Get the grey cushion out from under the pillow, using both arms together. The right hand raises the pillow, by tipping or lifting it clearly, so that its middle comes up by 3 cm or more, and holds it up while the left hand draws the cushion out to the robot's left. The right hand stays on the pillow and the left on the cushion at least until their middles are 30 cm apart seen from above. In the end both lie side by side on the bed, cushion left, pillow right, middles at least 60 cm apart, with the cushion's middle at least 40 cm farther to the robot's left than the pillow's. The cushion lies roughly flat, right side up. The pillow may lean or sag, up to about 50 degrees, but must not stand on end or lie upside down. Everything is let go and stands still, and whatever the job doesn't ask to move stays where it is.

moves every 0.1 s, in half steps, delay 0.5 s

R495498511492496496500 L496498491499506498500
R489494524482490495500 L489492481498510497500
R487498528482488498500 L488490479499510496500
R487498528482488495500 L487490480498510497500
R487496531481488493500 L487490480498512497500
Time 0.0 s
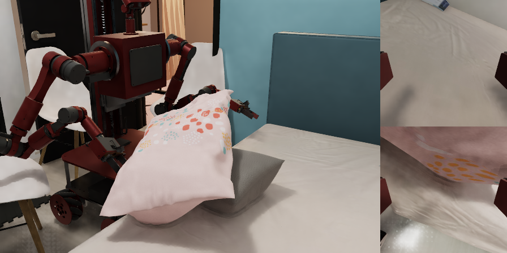C520 R440659558564563457478462410091e323650593 L589656713577539448457471414092e471667783

R488496529482490495500e451458542 L488490479498512497500
R490498528483490497500e460462544 L488490479498510497500
R492496532482488495500 L487490480499510496500
R491496530483490497500 L487490480499512496500e521496527
R494496531483490497500 L488490479498512497500e523496531
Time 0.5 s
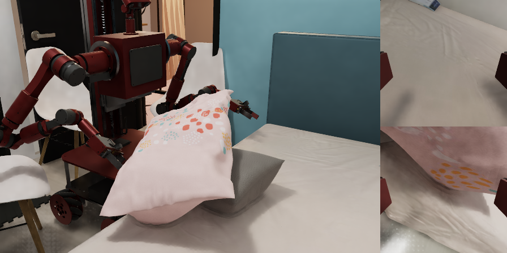C520 R439657563572552454481451415091e311642599 L587655708573537442449472418092e473667787

R495496532484490494500 L488490479498512497500
R495496532484490494500 L487490480498510497500
R496496529485490496500 L488490482498510497500
R497496528486492497500 L488490479498512497500
R499496532486492497500 L487490477498512497500
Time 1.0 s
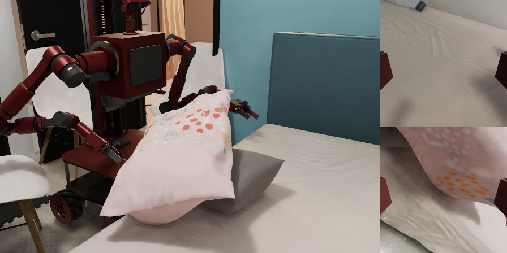C520 R437655569579540453485438423091e301632610 L584653703568534435440475424092e478666794

R501494533485490496500 L487488480498510497500
R500496529485490496500 L488488482498510497500
R500496529486492497500 L488490479498512497500e530492523
R501494531488492496500 L487490477499512496500
R502494532487492494500 L486490478499512496500
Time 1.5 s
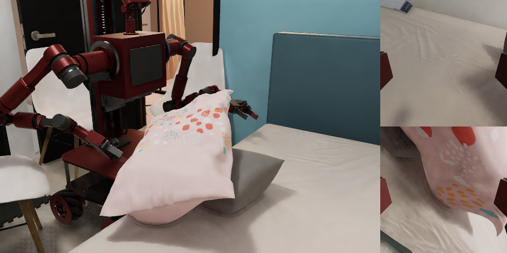C520 R437654576584529454487429431091e297626621 L581652698562532428431476431092e484665799

R502496532485492496500 L486488478498512497500
R502496528488492496500 L488490482498510497500
R502494528488492496500 L489490481498510497500
R501494531485492496500 L487488477498512497500
R501494531485492496500 L486488478498512497500
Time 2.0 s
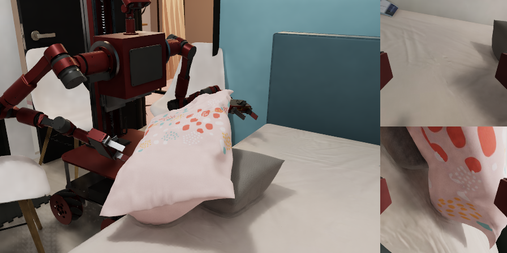C520 R437653584589519458488421439091e297622633 L579650692555530422424479439092e491663804

R504494531488492496500 L486488478498512497500
R503496529488494496500 L488490482498510497500
R502496528488494496500 L488490482498510497500
R503494529488492496500e505496511 L486488478499512498500e540486514
R504494531485492496500e503498508 L486488478498512497500e542484513
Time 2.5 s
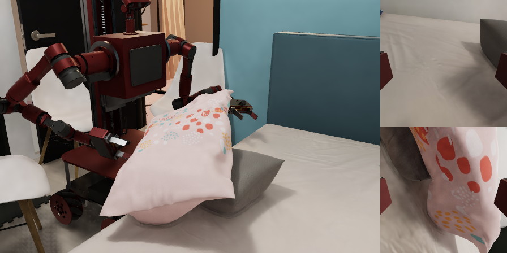C520 R438651591592509463488415449091e300619645 L576649687548528416417482447092e499661808

R504494531485492496500 L486488478498512497500
R502494528488492496500 L487490480499510498500
R502494528488492496500 L487488480498510497500
R503494529487492494500 L486488478498512497500
R504492531487492494500 L486488478498512497500
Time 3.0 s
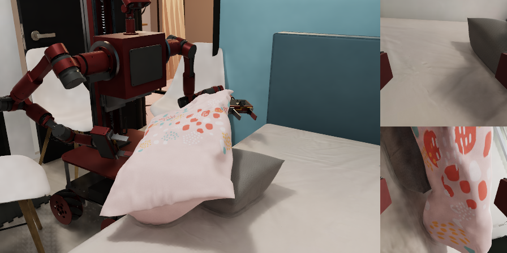C520 R439650598595501468487410459091e303618651 L573647682540526412412485456092e508658811

R502494532485492496500 L486488478498512497500
R502496528488492496500 L487488480498510497500
R503494527488492496500 L487488480498510497500
R504494531485492496500 L486488478498512497500
R502494532485492496500 L486488478498512497500
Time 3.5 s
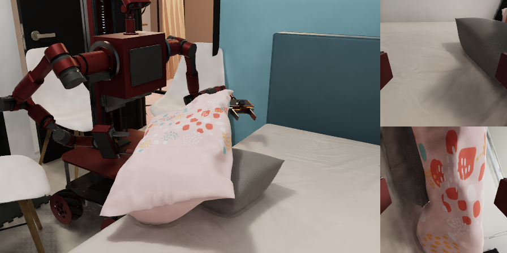C520 R439649605596493474484406469091e304619654 L571645676531525408407488465092e518655812

R502494532487492494500 L486488478498512497500
R502494528487492494500 L487488480499512498500e539478498
R502494528487492494500 L487488480499512498500
R503494529488492496500 L486488478498512497500
R503494529488492496500 L485488481498510497500
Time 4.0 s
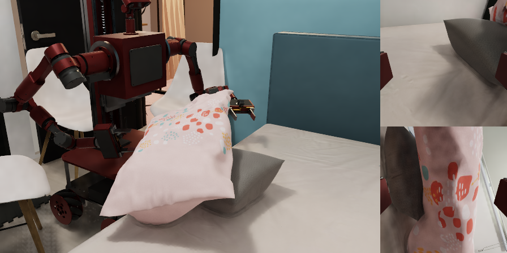C520 R440648612597485482482404480091e306620655 L568644671523523405404492475092e527650812

R502496528488494496500 L486488483498510497500
R501496523488494496500 L486490483499508498500
R502496521491494497500 L487490484497508499500
R502496513494496499500 L492490491497506499500e516488499
R499496513494496499500 L492492491498504501500
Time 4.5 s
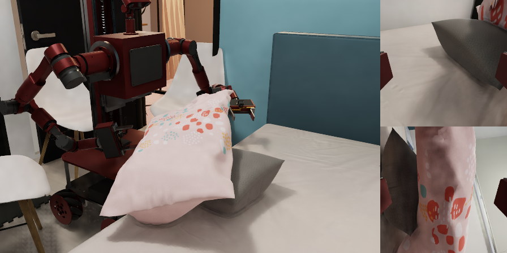C520 R441646619597479491478403489091e307622655 L566642666513523404401495485092e537645812

R499498517492496498500 L488492489497506499500
R501498516492496498500 L488492489499506498500
R501496516493496497500 L491492489499506498500
R501496516494496499500 L491492489
R499498513494498499500 L490492492498504501500
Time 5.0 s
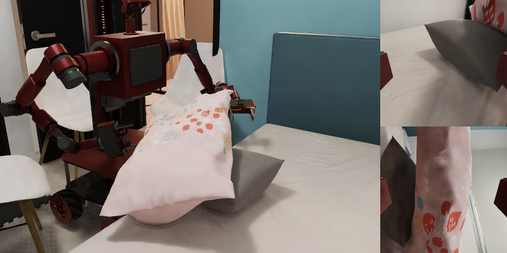C520 R441646624597475497475403495091e308624654 L564641663508523403400497491092e544641811

R499498513494498499500 L490492492498506501500e516486499
R501498512494496499500 L490492492
R501498512494496499500 L490492492497504499500
R499498510 L490494492
R499498510497498499500 L491494494
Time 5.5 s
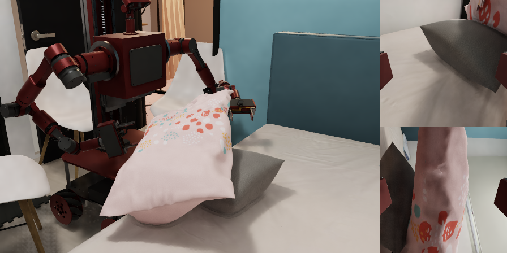C520 R442645627596473501473404500091e308625653 L563640661504523403400499495092e548638810

R499498510494498499500 L491492494498504501500e511492498
R498498508 L491492494e513488498
R498498508 L492494496
R499498510497498499500 L492496496498504501500
R501498509 L491494494
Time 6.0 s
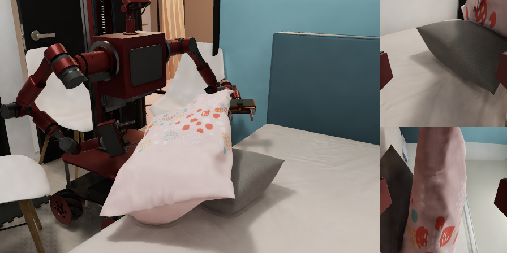C520 R442645629596472503472404502091e309625653 L562640659502522403400500498092e550636809

R500498507494498499500 L491492494
R498498508 L492494496
R498498508 L492494496497502499500
R500498507497498499500 L489492495497504499500
R498498508e495502489 L489494495
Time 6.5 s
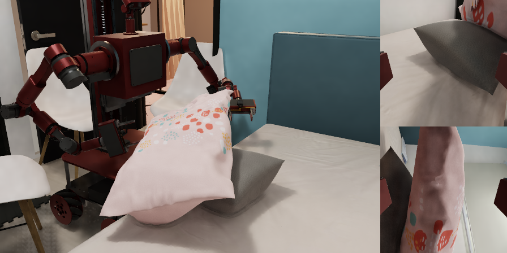C520 R442644630596472505471404504091e309626653 L562640658500523403400500501092e553634808

R498498508497498499500 L491494494
R500500507 L492494496
R499500506 L493494497
R498498504 L492496498
L492494498
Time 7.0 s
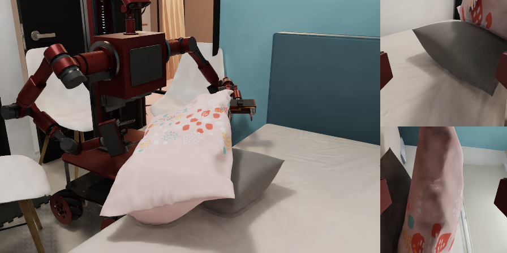C520 R442644631595471507470405506091e309626652 L561639657498522402400501502092e554633808

L493494497
L496498498
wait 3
R511498505 L496500498502502499500
R522496512 L494500494
R523494513 L494498494
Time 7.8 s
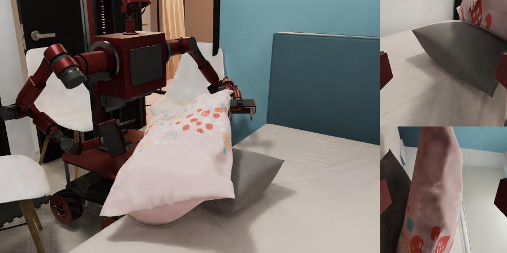C520 R442644632595470508470405507091e309627651 L561639657498522402400501502092e554633807

R523494513 L491500494
R523494513 L493502493
R524492511 L493500493
R524492511498502501500 L493500493
R523494513 L493500493
R517496511 L495500496
R517496508 L497500495
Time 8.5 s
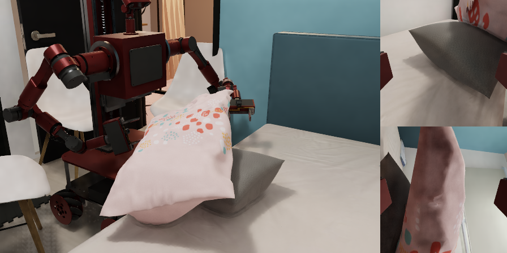C520 R447643635595471508470405507091e311628653 L559639655497522403400501503092e554634806

R522494507 L496500493502502499500
R524492508 L494500492
R527492508 L496500491
R527492508 L494500492
R522494507 L496498493
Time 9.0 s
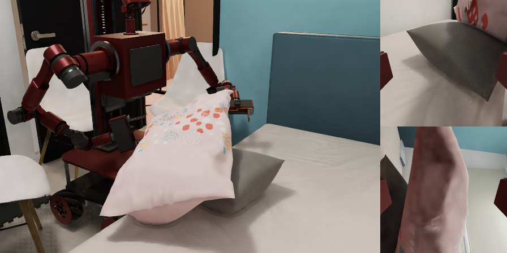C520 R453642638596471507471405508091e314630655 L558639654497522403400501503092e553636804

R522494504 L496500493
R526492502 L494500492502500499500
R526490502 L494500492
R526492502 L496498491
R526492502e516522487 L496500491502502499500
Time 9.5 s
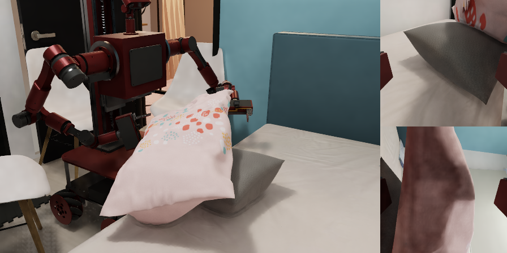C520 R460640640596471507471405508091e318634656 L556639652496523403400502504092e553637801

R527490501e516522487 L494500492
R527490501 L494498492e489514488
R523492502 L496500493e487516487
R510496501499500498460 L496500493
R503498501499500498460 L494500492
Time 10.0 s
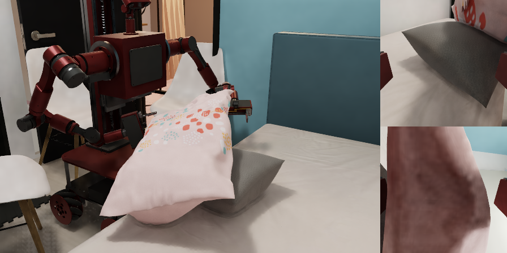C520 R467638641596472507471405508091e323638656 L555639650496524403400502505092e552639799

R500498500500500500460 L496500491
R500498500500500500460 L496500491502502499500
R501500502500500500460 L494498492
R500500500500500500460 L497498492
R497488495503500498490 L493500486502500499500
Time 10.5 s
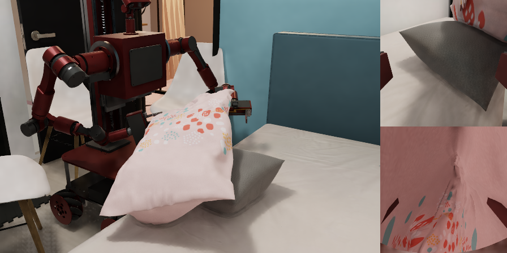C520 R472637641596472507471405508078e326641654 L554639648496524403400503505092e552640796

R496478491505500497490 L487498477503502498500
R497476488506500498490 L488498474
R495476489506500498490 L488498474502502499500e487518466
R495476489506500498490 L486498476e486520464
R497476488e491504482 L486496476502502499500
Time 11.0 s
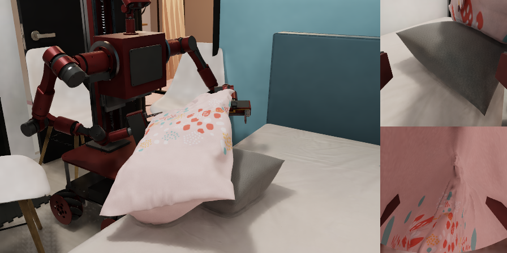C520 R472636641596471507471405508076e326641654 L552639645495525403400503506092e552641793

R497476488503500498490e492506481 L488498474
R495476489505500497490 L488498474503502498500
R497482492 L492500484
R496484491504500499490 L492498484e485514474
R497478488506502498490 L489498476502502499500e481518465
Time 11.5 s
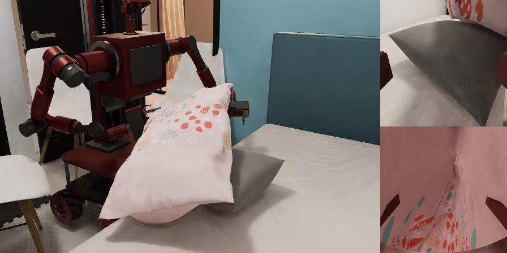C520 R471629638595469505469405503076e325642652 L549639639494528404400505508092e550645784

R496476486506502498490 L487498473
R496478486506500498490e493506478 L486498476502502499500
R496478486e493508476 L487498477503502498500
R496476486503500498490 L488496474
R496476486505500497490 L488498474503502498500e484510462
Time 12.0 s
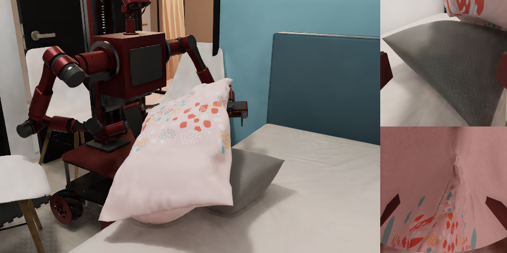C520 R470624635594467504467406498076e323642649 L546638633493530405401507509092e549646777

R496478486506500498490 L486498476e483510463
R496484491 L491498482
R496484491503500498490 L493498483502500499500
R494480484505500497490 L489498476503502498500
R495478482506500498490 L486498476
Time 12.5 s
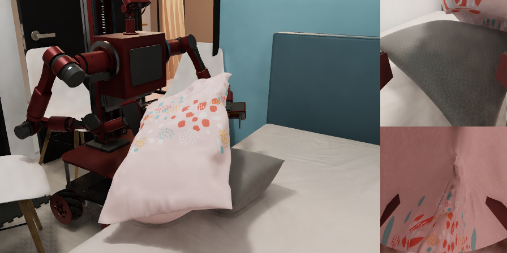C520 R468617631594465502466406493076e322643646 L543638626492532406401508511092e547648768

R496478483504500499490e494510470 L486498476502502499500e477510465
R494478484503500498490 L488498474e474510462
R494478484505502497490 L486496476502502499500
R494478484506502498490 L486498476
R494478484504500499490e496512457 L488498474503502498500
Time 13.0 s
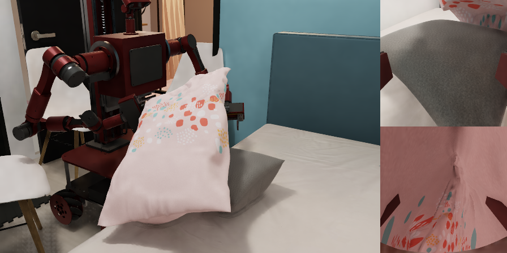C520 R467612628593463500464408488076e321644643 L540638620491535407401509513092e545649760

R497486488e497512463 L491500482
R497486488503500498490 L491496482e477508472
R494480484505500497490 L490498478502502499500e472508466
R493480483506500498490e499512452 L486498476
R493480483504500499490e499516438 L486500476503502498500
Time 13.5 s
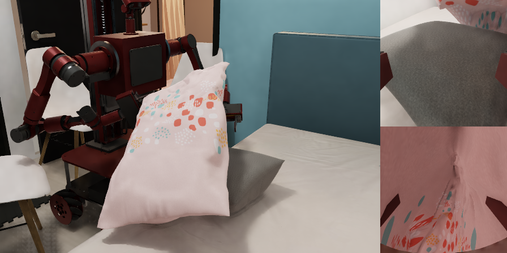C520 R466606623592462497462409483076e320646637 L536638614490537408402510515092e542649752

R493480483503500498490 L488498474
R495480482503502498490 L488496474502502499500
R495480482506502498490e517524371 L486498476503502498500e478500467
R495478482506500498490e520526347 L488498474e472502466
R496490491e507504445 L491498482
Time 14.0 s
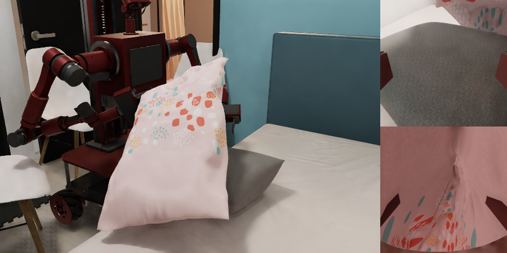C520 R464601620592461496461410479076e320649627 L533638608489539409402511517092e538650744

R494486484503500498490 L492498484502502499500
R494482480506500498490 L487500477
R494482480 L488498474501502497500e480496470
R493484483505500497490e502498484 L487498477503502498500e477498469
R494484484e499498498 L488498479
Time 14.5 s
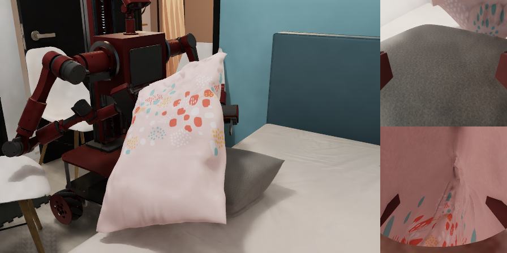C520 R463596615591459494459412475076e323653604 L530637601488541410402512518092e535648735

R494486484504500499490 L491500482
R496488486 L492498484501502497500
R497488488503500498490 L492498484
R497490488e498500504 L493498486e482498481
R496492491503500501490 L494500487502500499500e481500482
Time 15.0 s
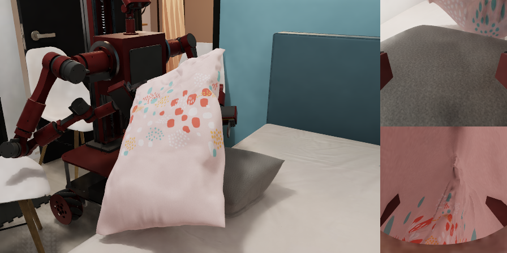C520 R461591611590457492457415471076e324653598 L527638596487544411403513520092e532647729

R496492491503502501490 L495500489
R498492489502502499490e499500506 L496498491
R498496494 L497500495
R498496497502500499490 L496500493
R498494494 L497500492502502499500
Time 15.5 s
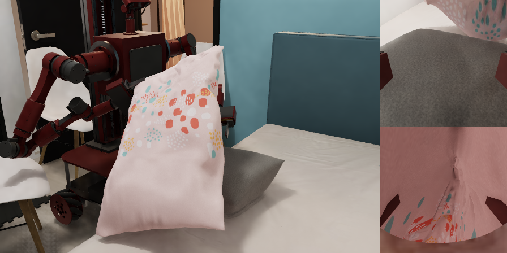C520 R460588607590457491456416468076e324653595 L525637592487544411403515521092e529646725

R498494494 L496500493
R498496494 L497498492e482502488
R498496494502500499490e497498509 L498500494e481504489
R499496496e497500514 L497502495
R499498496 L498502497
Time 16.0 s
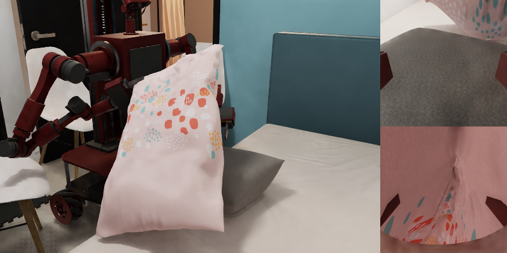C520 R459586606589457490456417466076e324652595 L524638590487545412403515521092e528645723

R499498496 L498500497
R498496497503500501490 L497500495
R498496497 L497500495
R499498496e496500512 L499500496
R499498496e496498515 L499500496
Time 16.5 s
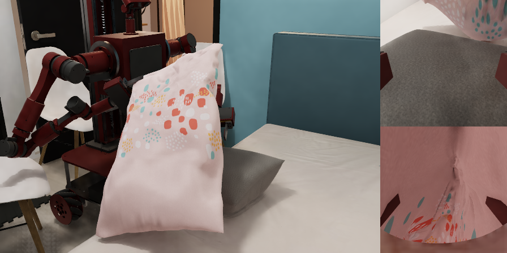C520 R459585604589456490455418465076e324652595 L523637588487545412404515522092e526645720

R499498496 L498500497502500499500
R499496496 L498500497
R498498494502500499490 L497498495
R498498497e496500512 L497500495e487500492
R499498498 Le488500493
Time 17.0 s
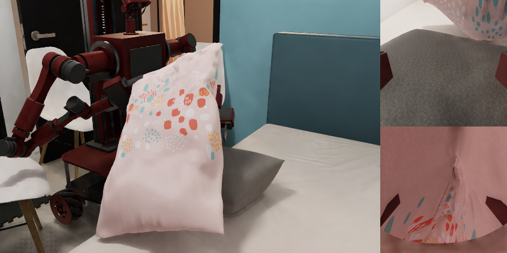C520 R459585603589456489456418464076e324652594 L523638587487546412404515522092e525645720

hold
hold
hold
hold
L497502488502502499500
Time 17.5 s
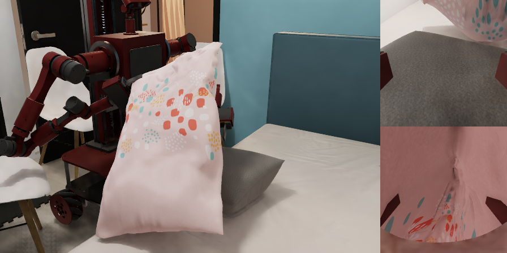C520 R458584602589456489455419463076e323652595 L522637586487546412404515522092e524644718

L490504478
L488502474
L488502474502502499500
Re497500514 L489500476
Re497500517 L489500476502500499500
L488502474503502498500
L488502474
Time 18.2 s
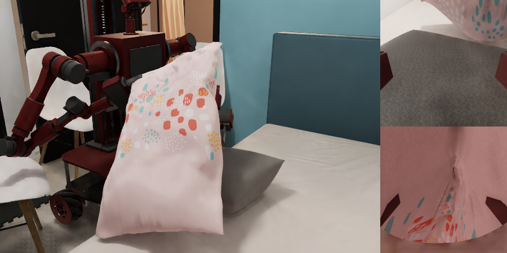C520 R458584602589456489455419463076e323652595 L521639583487547413404515523092e523643716

L491498482e483492482
L491502482e482494483
L490506478502500499500
L489504476
L486502476502502499500
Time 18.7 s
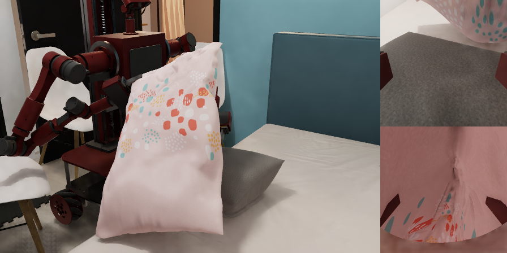C520 R458584602589456489455419463076e323652597 L518640576486550414404516525092e521639710

L486504476
Re497500514 L491504479
Re498500516 L491508482
L488514482
L488516482
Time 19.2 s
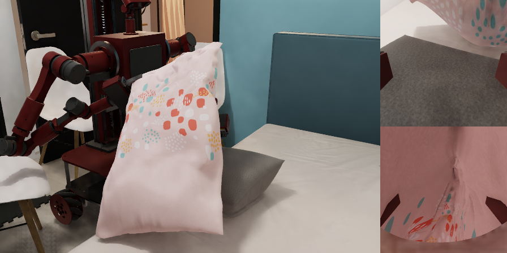C520 R458584602589456489455419463076e323652597 L515641571486551415405517525092e518636705

L488516482
L486516483
L488514486
L493518490
L496524493
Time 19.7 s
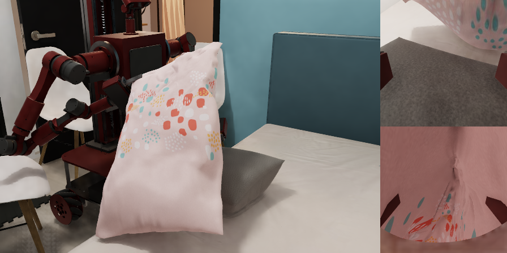C520 R458584602589456489455419463076e323652598 L513643565486551415405517526092e516633702

L496526493
L497522495
L497522499
Re499500513 L498528501
Re497500514 L497518499
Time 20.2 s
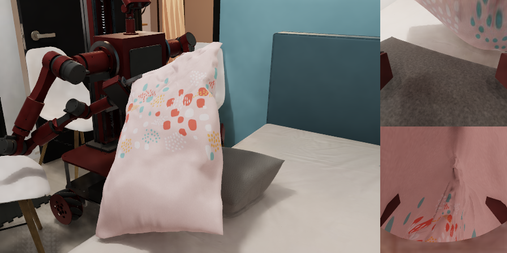C520 R458584602589456489455419463076e323652599 L510648561486551415405517526092e514632700

L508508509
L515504519
L518506524
L520506523
L520506523e504512514
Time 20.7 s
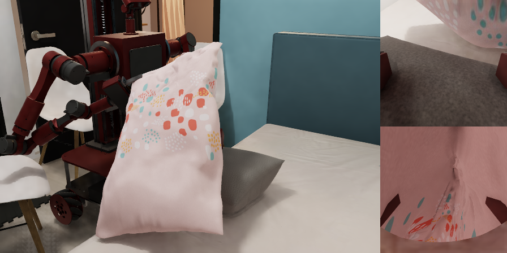C520 R458584602589456489455419463076e323652600 L509652560486549414405518526092e512633700

L520506523e504512514
L519506521
L520508523
L514506517
L514506517
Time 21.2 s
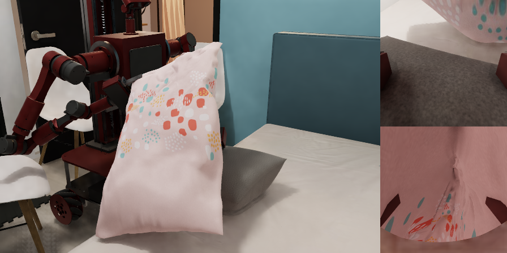C520 R458584602589456489455419463076e322652600 L513652564485549414405519527092e515636704

L519506521
L520506523
L520506523
Re499500513 L520508523
Re499500513 L520506523
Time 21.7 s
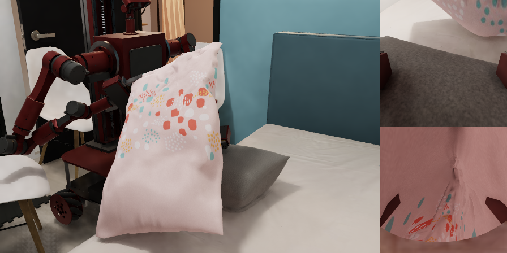C520 R458584602589456489455419463076e322652601 L517652569485549414405519527092e517639708

L520506523
L520506523
L514506517
L516508516
L519506521
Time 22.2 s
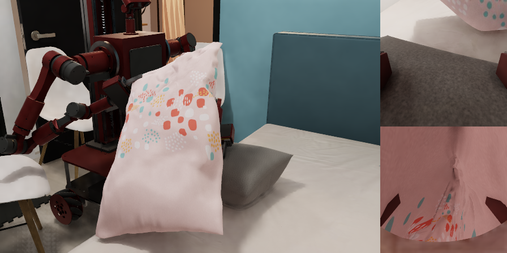C520 R458584602589456489455419463076e322652602 L522652574485549414405518527092e521641712

L520506523
L520506523
L520506523
L520506523
L520506523
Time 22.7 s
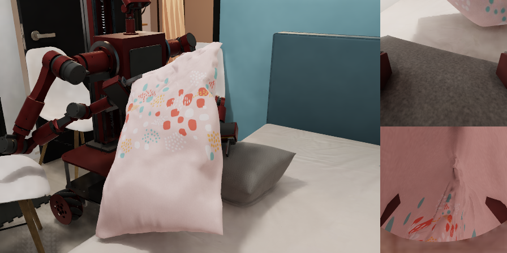C520 R458584602589456489455419463076e322652602 L526652579485549414405518527092e524643716

L521508524
L514508517
L514506517
L519506521
L520506523
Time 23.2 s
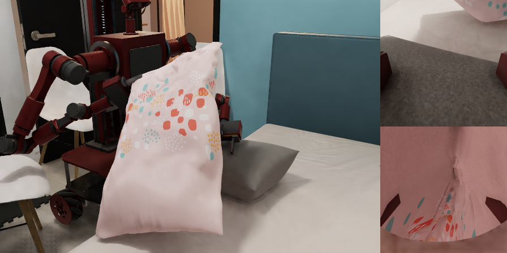C520 R458584602589456489455419463076e322652602 L531652585485549414405518527092e528644721

L520506523
L520506523
L520506523
Re499500510 L520506523
Re499500513 L520506523
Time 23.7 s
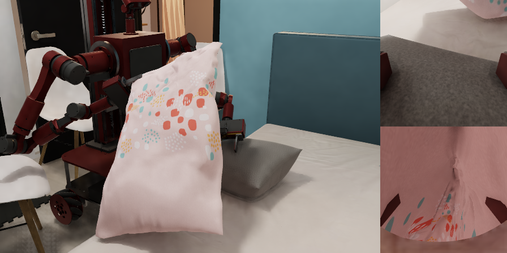C520 R458584602589456489455419463076e322652602 L535652589485548414405518527092e531645725

L516506516
L514506517
L517506522
L521506524
L521506524
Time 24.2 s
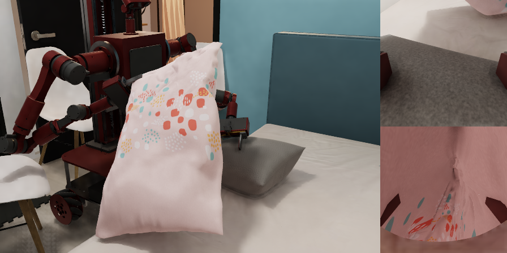C520 R458584602589456489455419463076e322652603 L540652595485548414405518526092e534646730

L521508524
L520506523
L520506523
L520506523
L516506516
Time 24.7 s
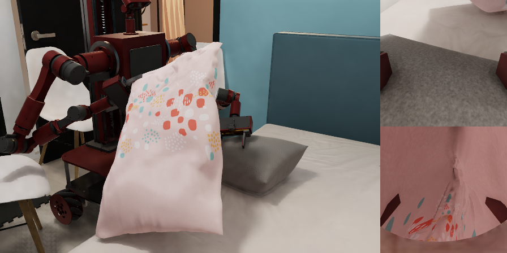C520 R458584602589456489455419463076e322652603 L545652600485548414405518526092e537646734

R504512499498500504490 L516506516
R508522502493500507490 L519506521
R510524501491500508490 L520506523
R512526499491498508490 L520506523
R511526502491498508490 L520506523
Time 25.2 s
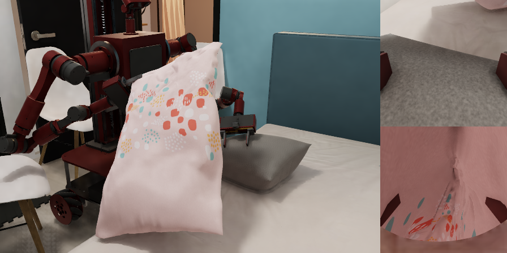C520 R458584602589456489455419463076e322652603 L549652605485548414405518526092e540646739

R510526501491500508490 L521506524
R507522500493500507490 L517506522
R508522502493498507490 L518506519e502502511
R511526502493498507490 L519506521e502500511
R510526501491498508490 L520506523
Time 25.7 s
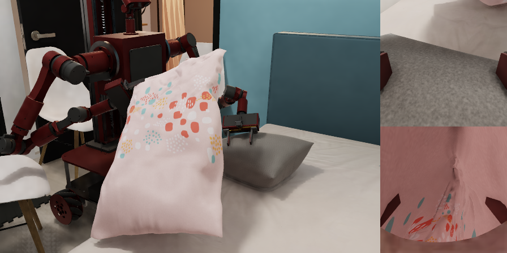C520 R460589603592461493460414468076e321651598 L554652610485548414405518526092e543646743

R510526501492498510490 L520506523
R510526501491500508490 L520506523
R510526501493500507490 L521506524
R510522501493498507490 L517506522
R508522502493498507490 L516506521
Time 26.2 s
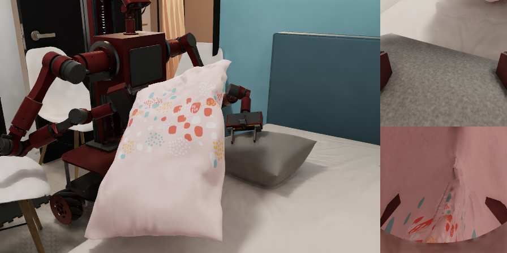C520 R463595603594467496467409474076e322650592 L559652615485548414405518526092e545646748

R508526502493500507490e502498489 L519506521
R510526501493500507490 L520506523
R510526501493498507490 L520506523
R510526501491498508490 L520506523
R510526501491498508490 L521506524
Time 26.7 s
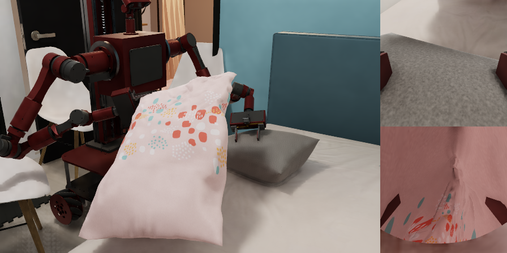C520 R466603603597475499475405480076e323649585 L564652620485548414405518526091e547645752

R507522500494500506490e503500493 L519506521
R507522500493500504490e502502499 L516506521
R508524502492498506490 L517506522
R508526502493498507490 L520506523
R508526502493500507490 L520506523
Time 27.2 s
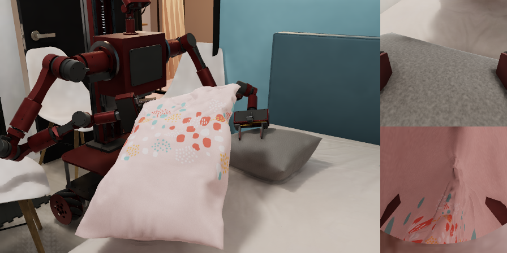C520 R468610604598482502483402487076e324648580 L568652626485548414405518526091e550644757

R507526500493500507490 L520506523
R509524499493498507490 L521506524
R507520500492498506490 L519506521
R507522500492500506490 L516506521
R508526502493500507490e506504498 L519506521
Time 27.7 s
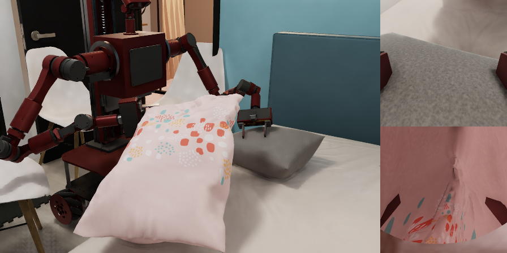C520 R470617604599488504489401492076e326648576 L573652631485548414405518526091e552643761

R508526502493498507490 L520506523
R507522500493498504490 L516504521
R507522500493500504490 L513506516
R508526502493500507490 L509506511
R507526500493498507490 L508504509
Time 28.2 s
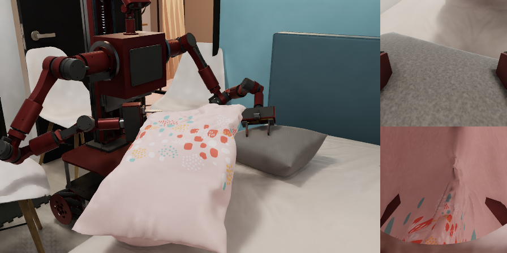C520 R473624604600495505495400499076e328648572 L578652636485548414405518526091e554642765

R507526500493498504490 L507506510
R507526500493500504490 L507506510
R507526500493500507490 L507506510
R508526502493498507490 L507506510
R508526502493498504490 L508506509
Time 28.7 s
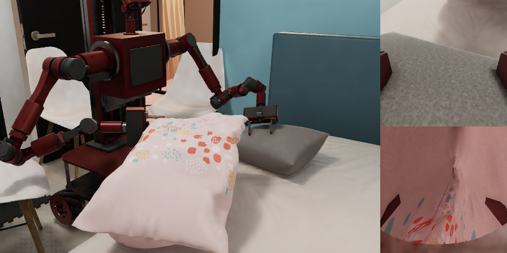C520 R475631604600502506502400505075e330649570 L581652640485548414405518526091e555641768

R506516501 L504506507
R506516501496500505490 L504506507
R507524500494500506490 L508504509
R507526500493498504490 L507506510
R507526500494498506490 L507506510
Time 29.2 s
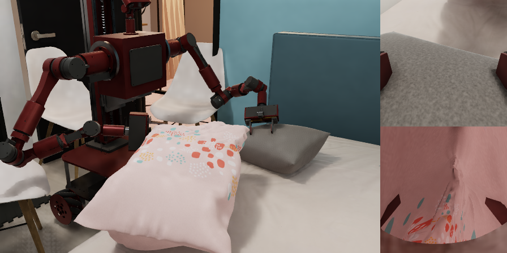C520 R477638605599508507507401511075e333649568 L583652642485548414405518526091e555640770

R507526500494500506490 L508506509
R507526500494500506490 L508506509
R507526500494498506490 L507504510
R507526500494498506490 L508506512
R506516501 L506506508
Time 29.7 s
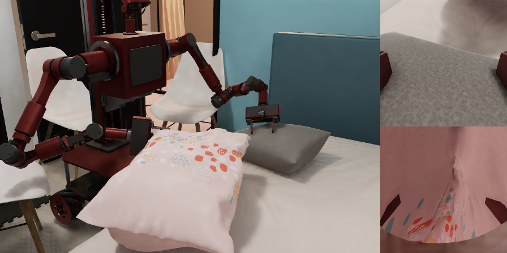C520 R478644605599513508512402516075e335650567 L584652643485548414405518526091e556640771

R506514501497500502490 L504506507
R506520501496500505490 L506506508
R506520501 L506506508
R504518499498500504490 L504506507
R503516501498500504490 L504506507
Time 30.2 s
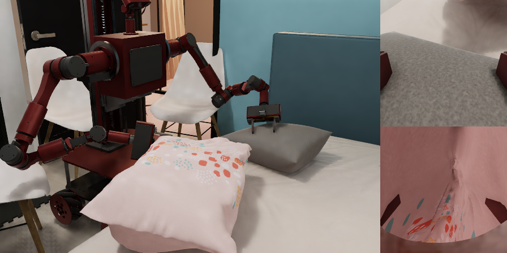C520 R480651605598519508517404522075e338650565 L586652645485548414405517526091e556639772

R504514502498500504490 L504506507
R506512501 L504506507
R504510499498498501490 L504506507
R503510501 L503506505
R503510501499500503490 L503506505
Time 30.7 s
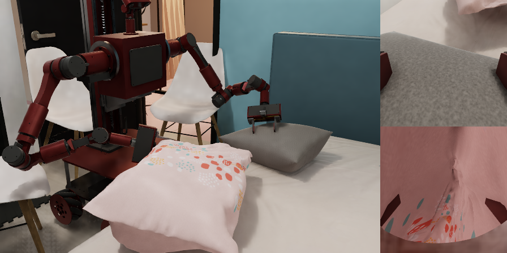C520 R481656605597523507521406526075e340651565 L587652646485548414405517526091e557639773

R503508501 L503506505
R503506501 L503506505
R503506501498500501490 L503506505
R500506500 L503506505
R500506500 L503506505
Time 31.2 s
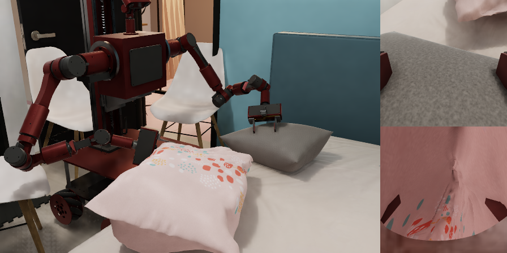C520 R482660605596525507522407528075e341652565 L588652647485548414405517526091e557639773

R503504501 L503506505
R503504501501500502490 L502506503
R500504500 L502504503
R500504500501500502490 L502506506
R503504501 L503506505
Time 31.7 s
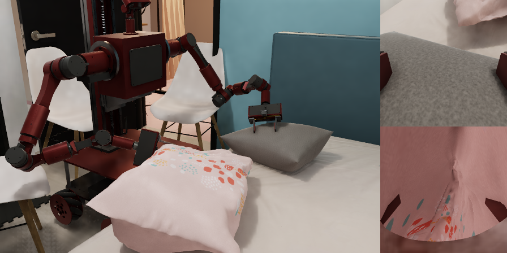C520 R483662605596527507524408530075e342652565 L588652647485548414405517526091e557638774

R503504501 L502506503
R500504500500500500490 L501506504
R500504500 L503506505
L502506503
R501502502501500502490 L502506503
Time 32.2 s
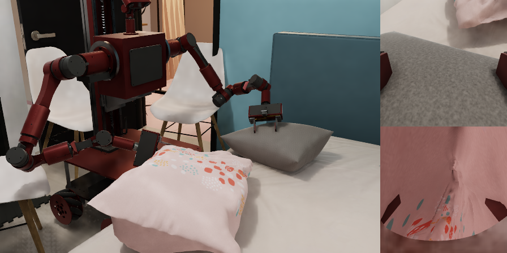C520 R483663605596528507525408531075e342652565 L589652648485548414405517526092e557638774

R503504501 L502506503
R502504499 L502504503
L502504503
L501506504
L502506503
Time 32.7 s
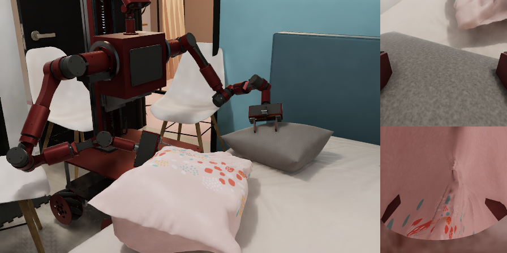C520 R483664605596529507525408532075e343652565 L589652648485548414405517526092e557638774

L501506502
L499506503
L502506503
L501506502
L501506502
L502506503
L499506503
L501504502
L502504503
L501506504
R500500500498500501517 L501496502
R500500500498500501517 L501486502
R500498500498500501509 L501484502
L501482502
R488498501 L501478504
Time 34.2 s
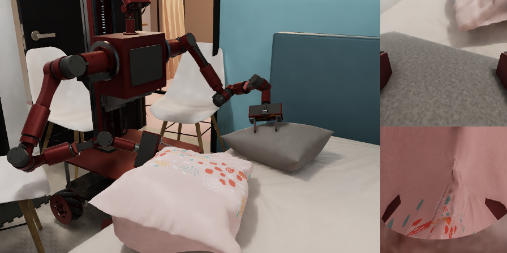C520 R484665605596529507525409532075e343652564 L589652648485549414405517526092e557638774

R477494498 L499478506
R473492496 L501476504
R472492497 L501476504
R473494499 L501476504
R474494498 L501478504
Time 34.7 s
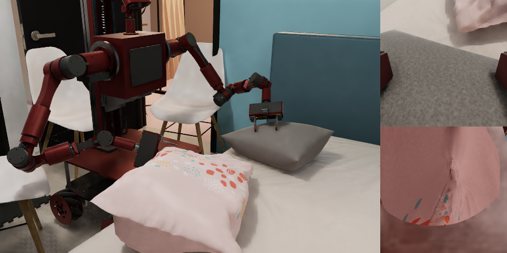C520 R483664605596529507525409531093e343652564 L589650650485551415405516526092e559637774

R473492499 L499476506
R473492499 L499478506
R482496498 L501484504
R484498498 L501486504
R482496498 L499484506
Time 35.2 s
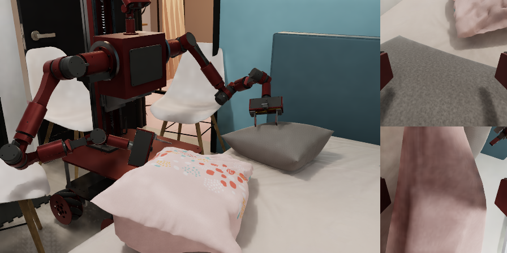C520 R477662605596529507525409532093e336649563 L589644651486551415405517526092e560635775

R480494499 L500484507
R482494498 L501486504
R484496498 L501488504
R484496498 L499488506
R486498500 L501488504
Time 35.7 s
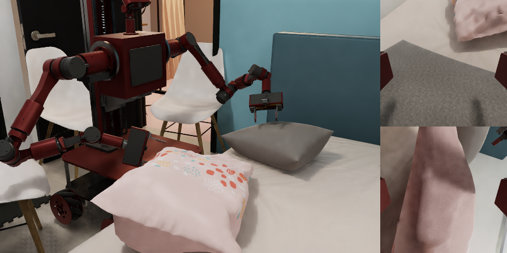C520 R471660604596529507525409532093e331645563 L589639652486551415405517526092e562633776

R487498499 L499490503
R489498498 L499492503
R490498499 L499492503
R493498500 L499492503
R493498500 L499494503
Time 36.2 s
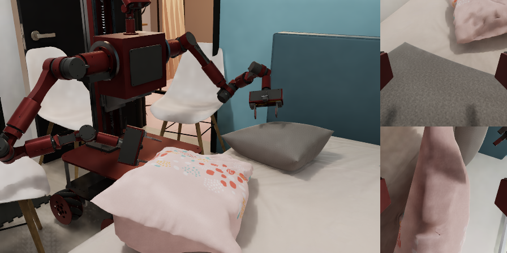C520 R467659604596529507525409532093e326642563 L589635654486551415405517526092e563631777

R493498500 L499494503
R493498500 L501494502
R494498499 L501496502
R494498499 L499496503
R494498499 L499496503
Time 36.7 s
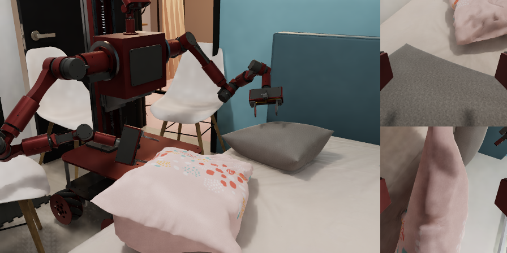C520 R464658604595529507525409532093e323640562 L589633654486551415405517526092e564630778

R494500499 L500496500
R496500501 L498496501
R496498501 L498496501
R496498498 L500496500
R494498499 L501496502
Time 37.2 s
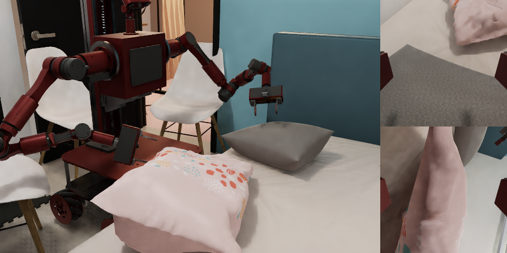C520 R462657603595529507525409532093e322638562 L589632655486551415405517526092e564630778

R496500501e489498509 L499496503
R496500501
R494500499 L500496500
hold
R498498501
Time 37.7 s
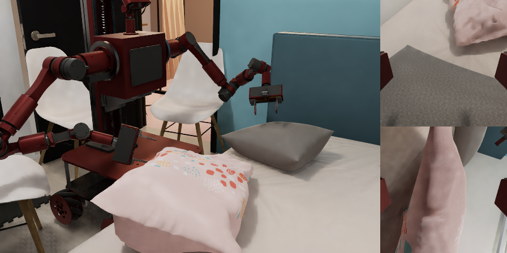C520 R461657603596529507525409532093e320637562 L589631655486551415405517526092e564629778

hold
hold
hold
hold
hold
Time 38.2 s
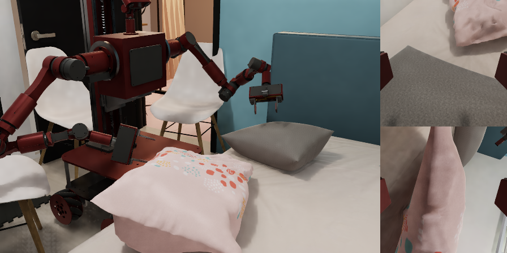C520 R460657603596529507525409532093e319637563 L589630656486551415405517526092e565629778

hold
hold
hold
hold
hold
hold
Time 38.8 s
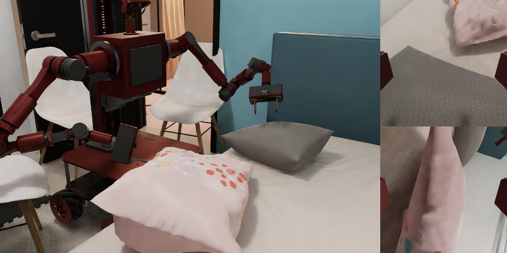C520 R460657603596529507525409532093e319637564 L589630656486551415405517526092e565629778

hold
hold
hold
hold
hold
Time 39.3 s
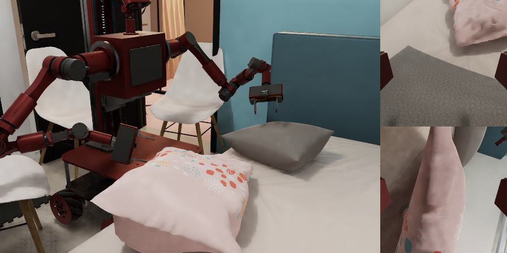C520 R460657603596529507525409532093e319637564 L589630656486551415405517526092e565629778

done
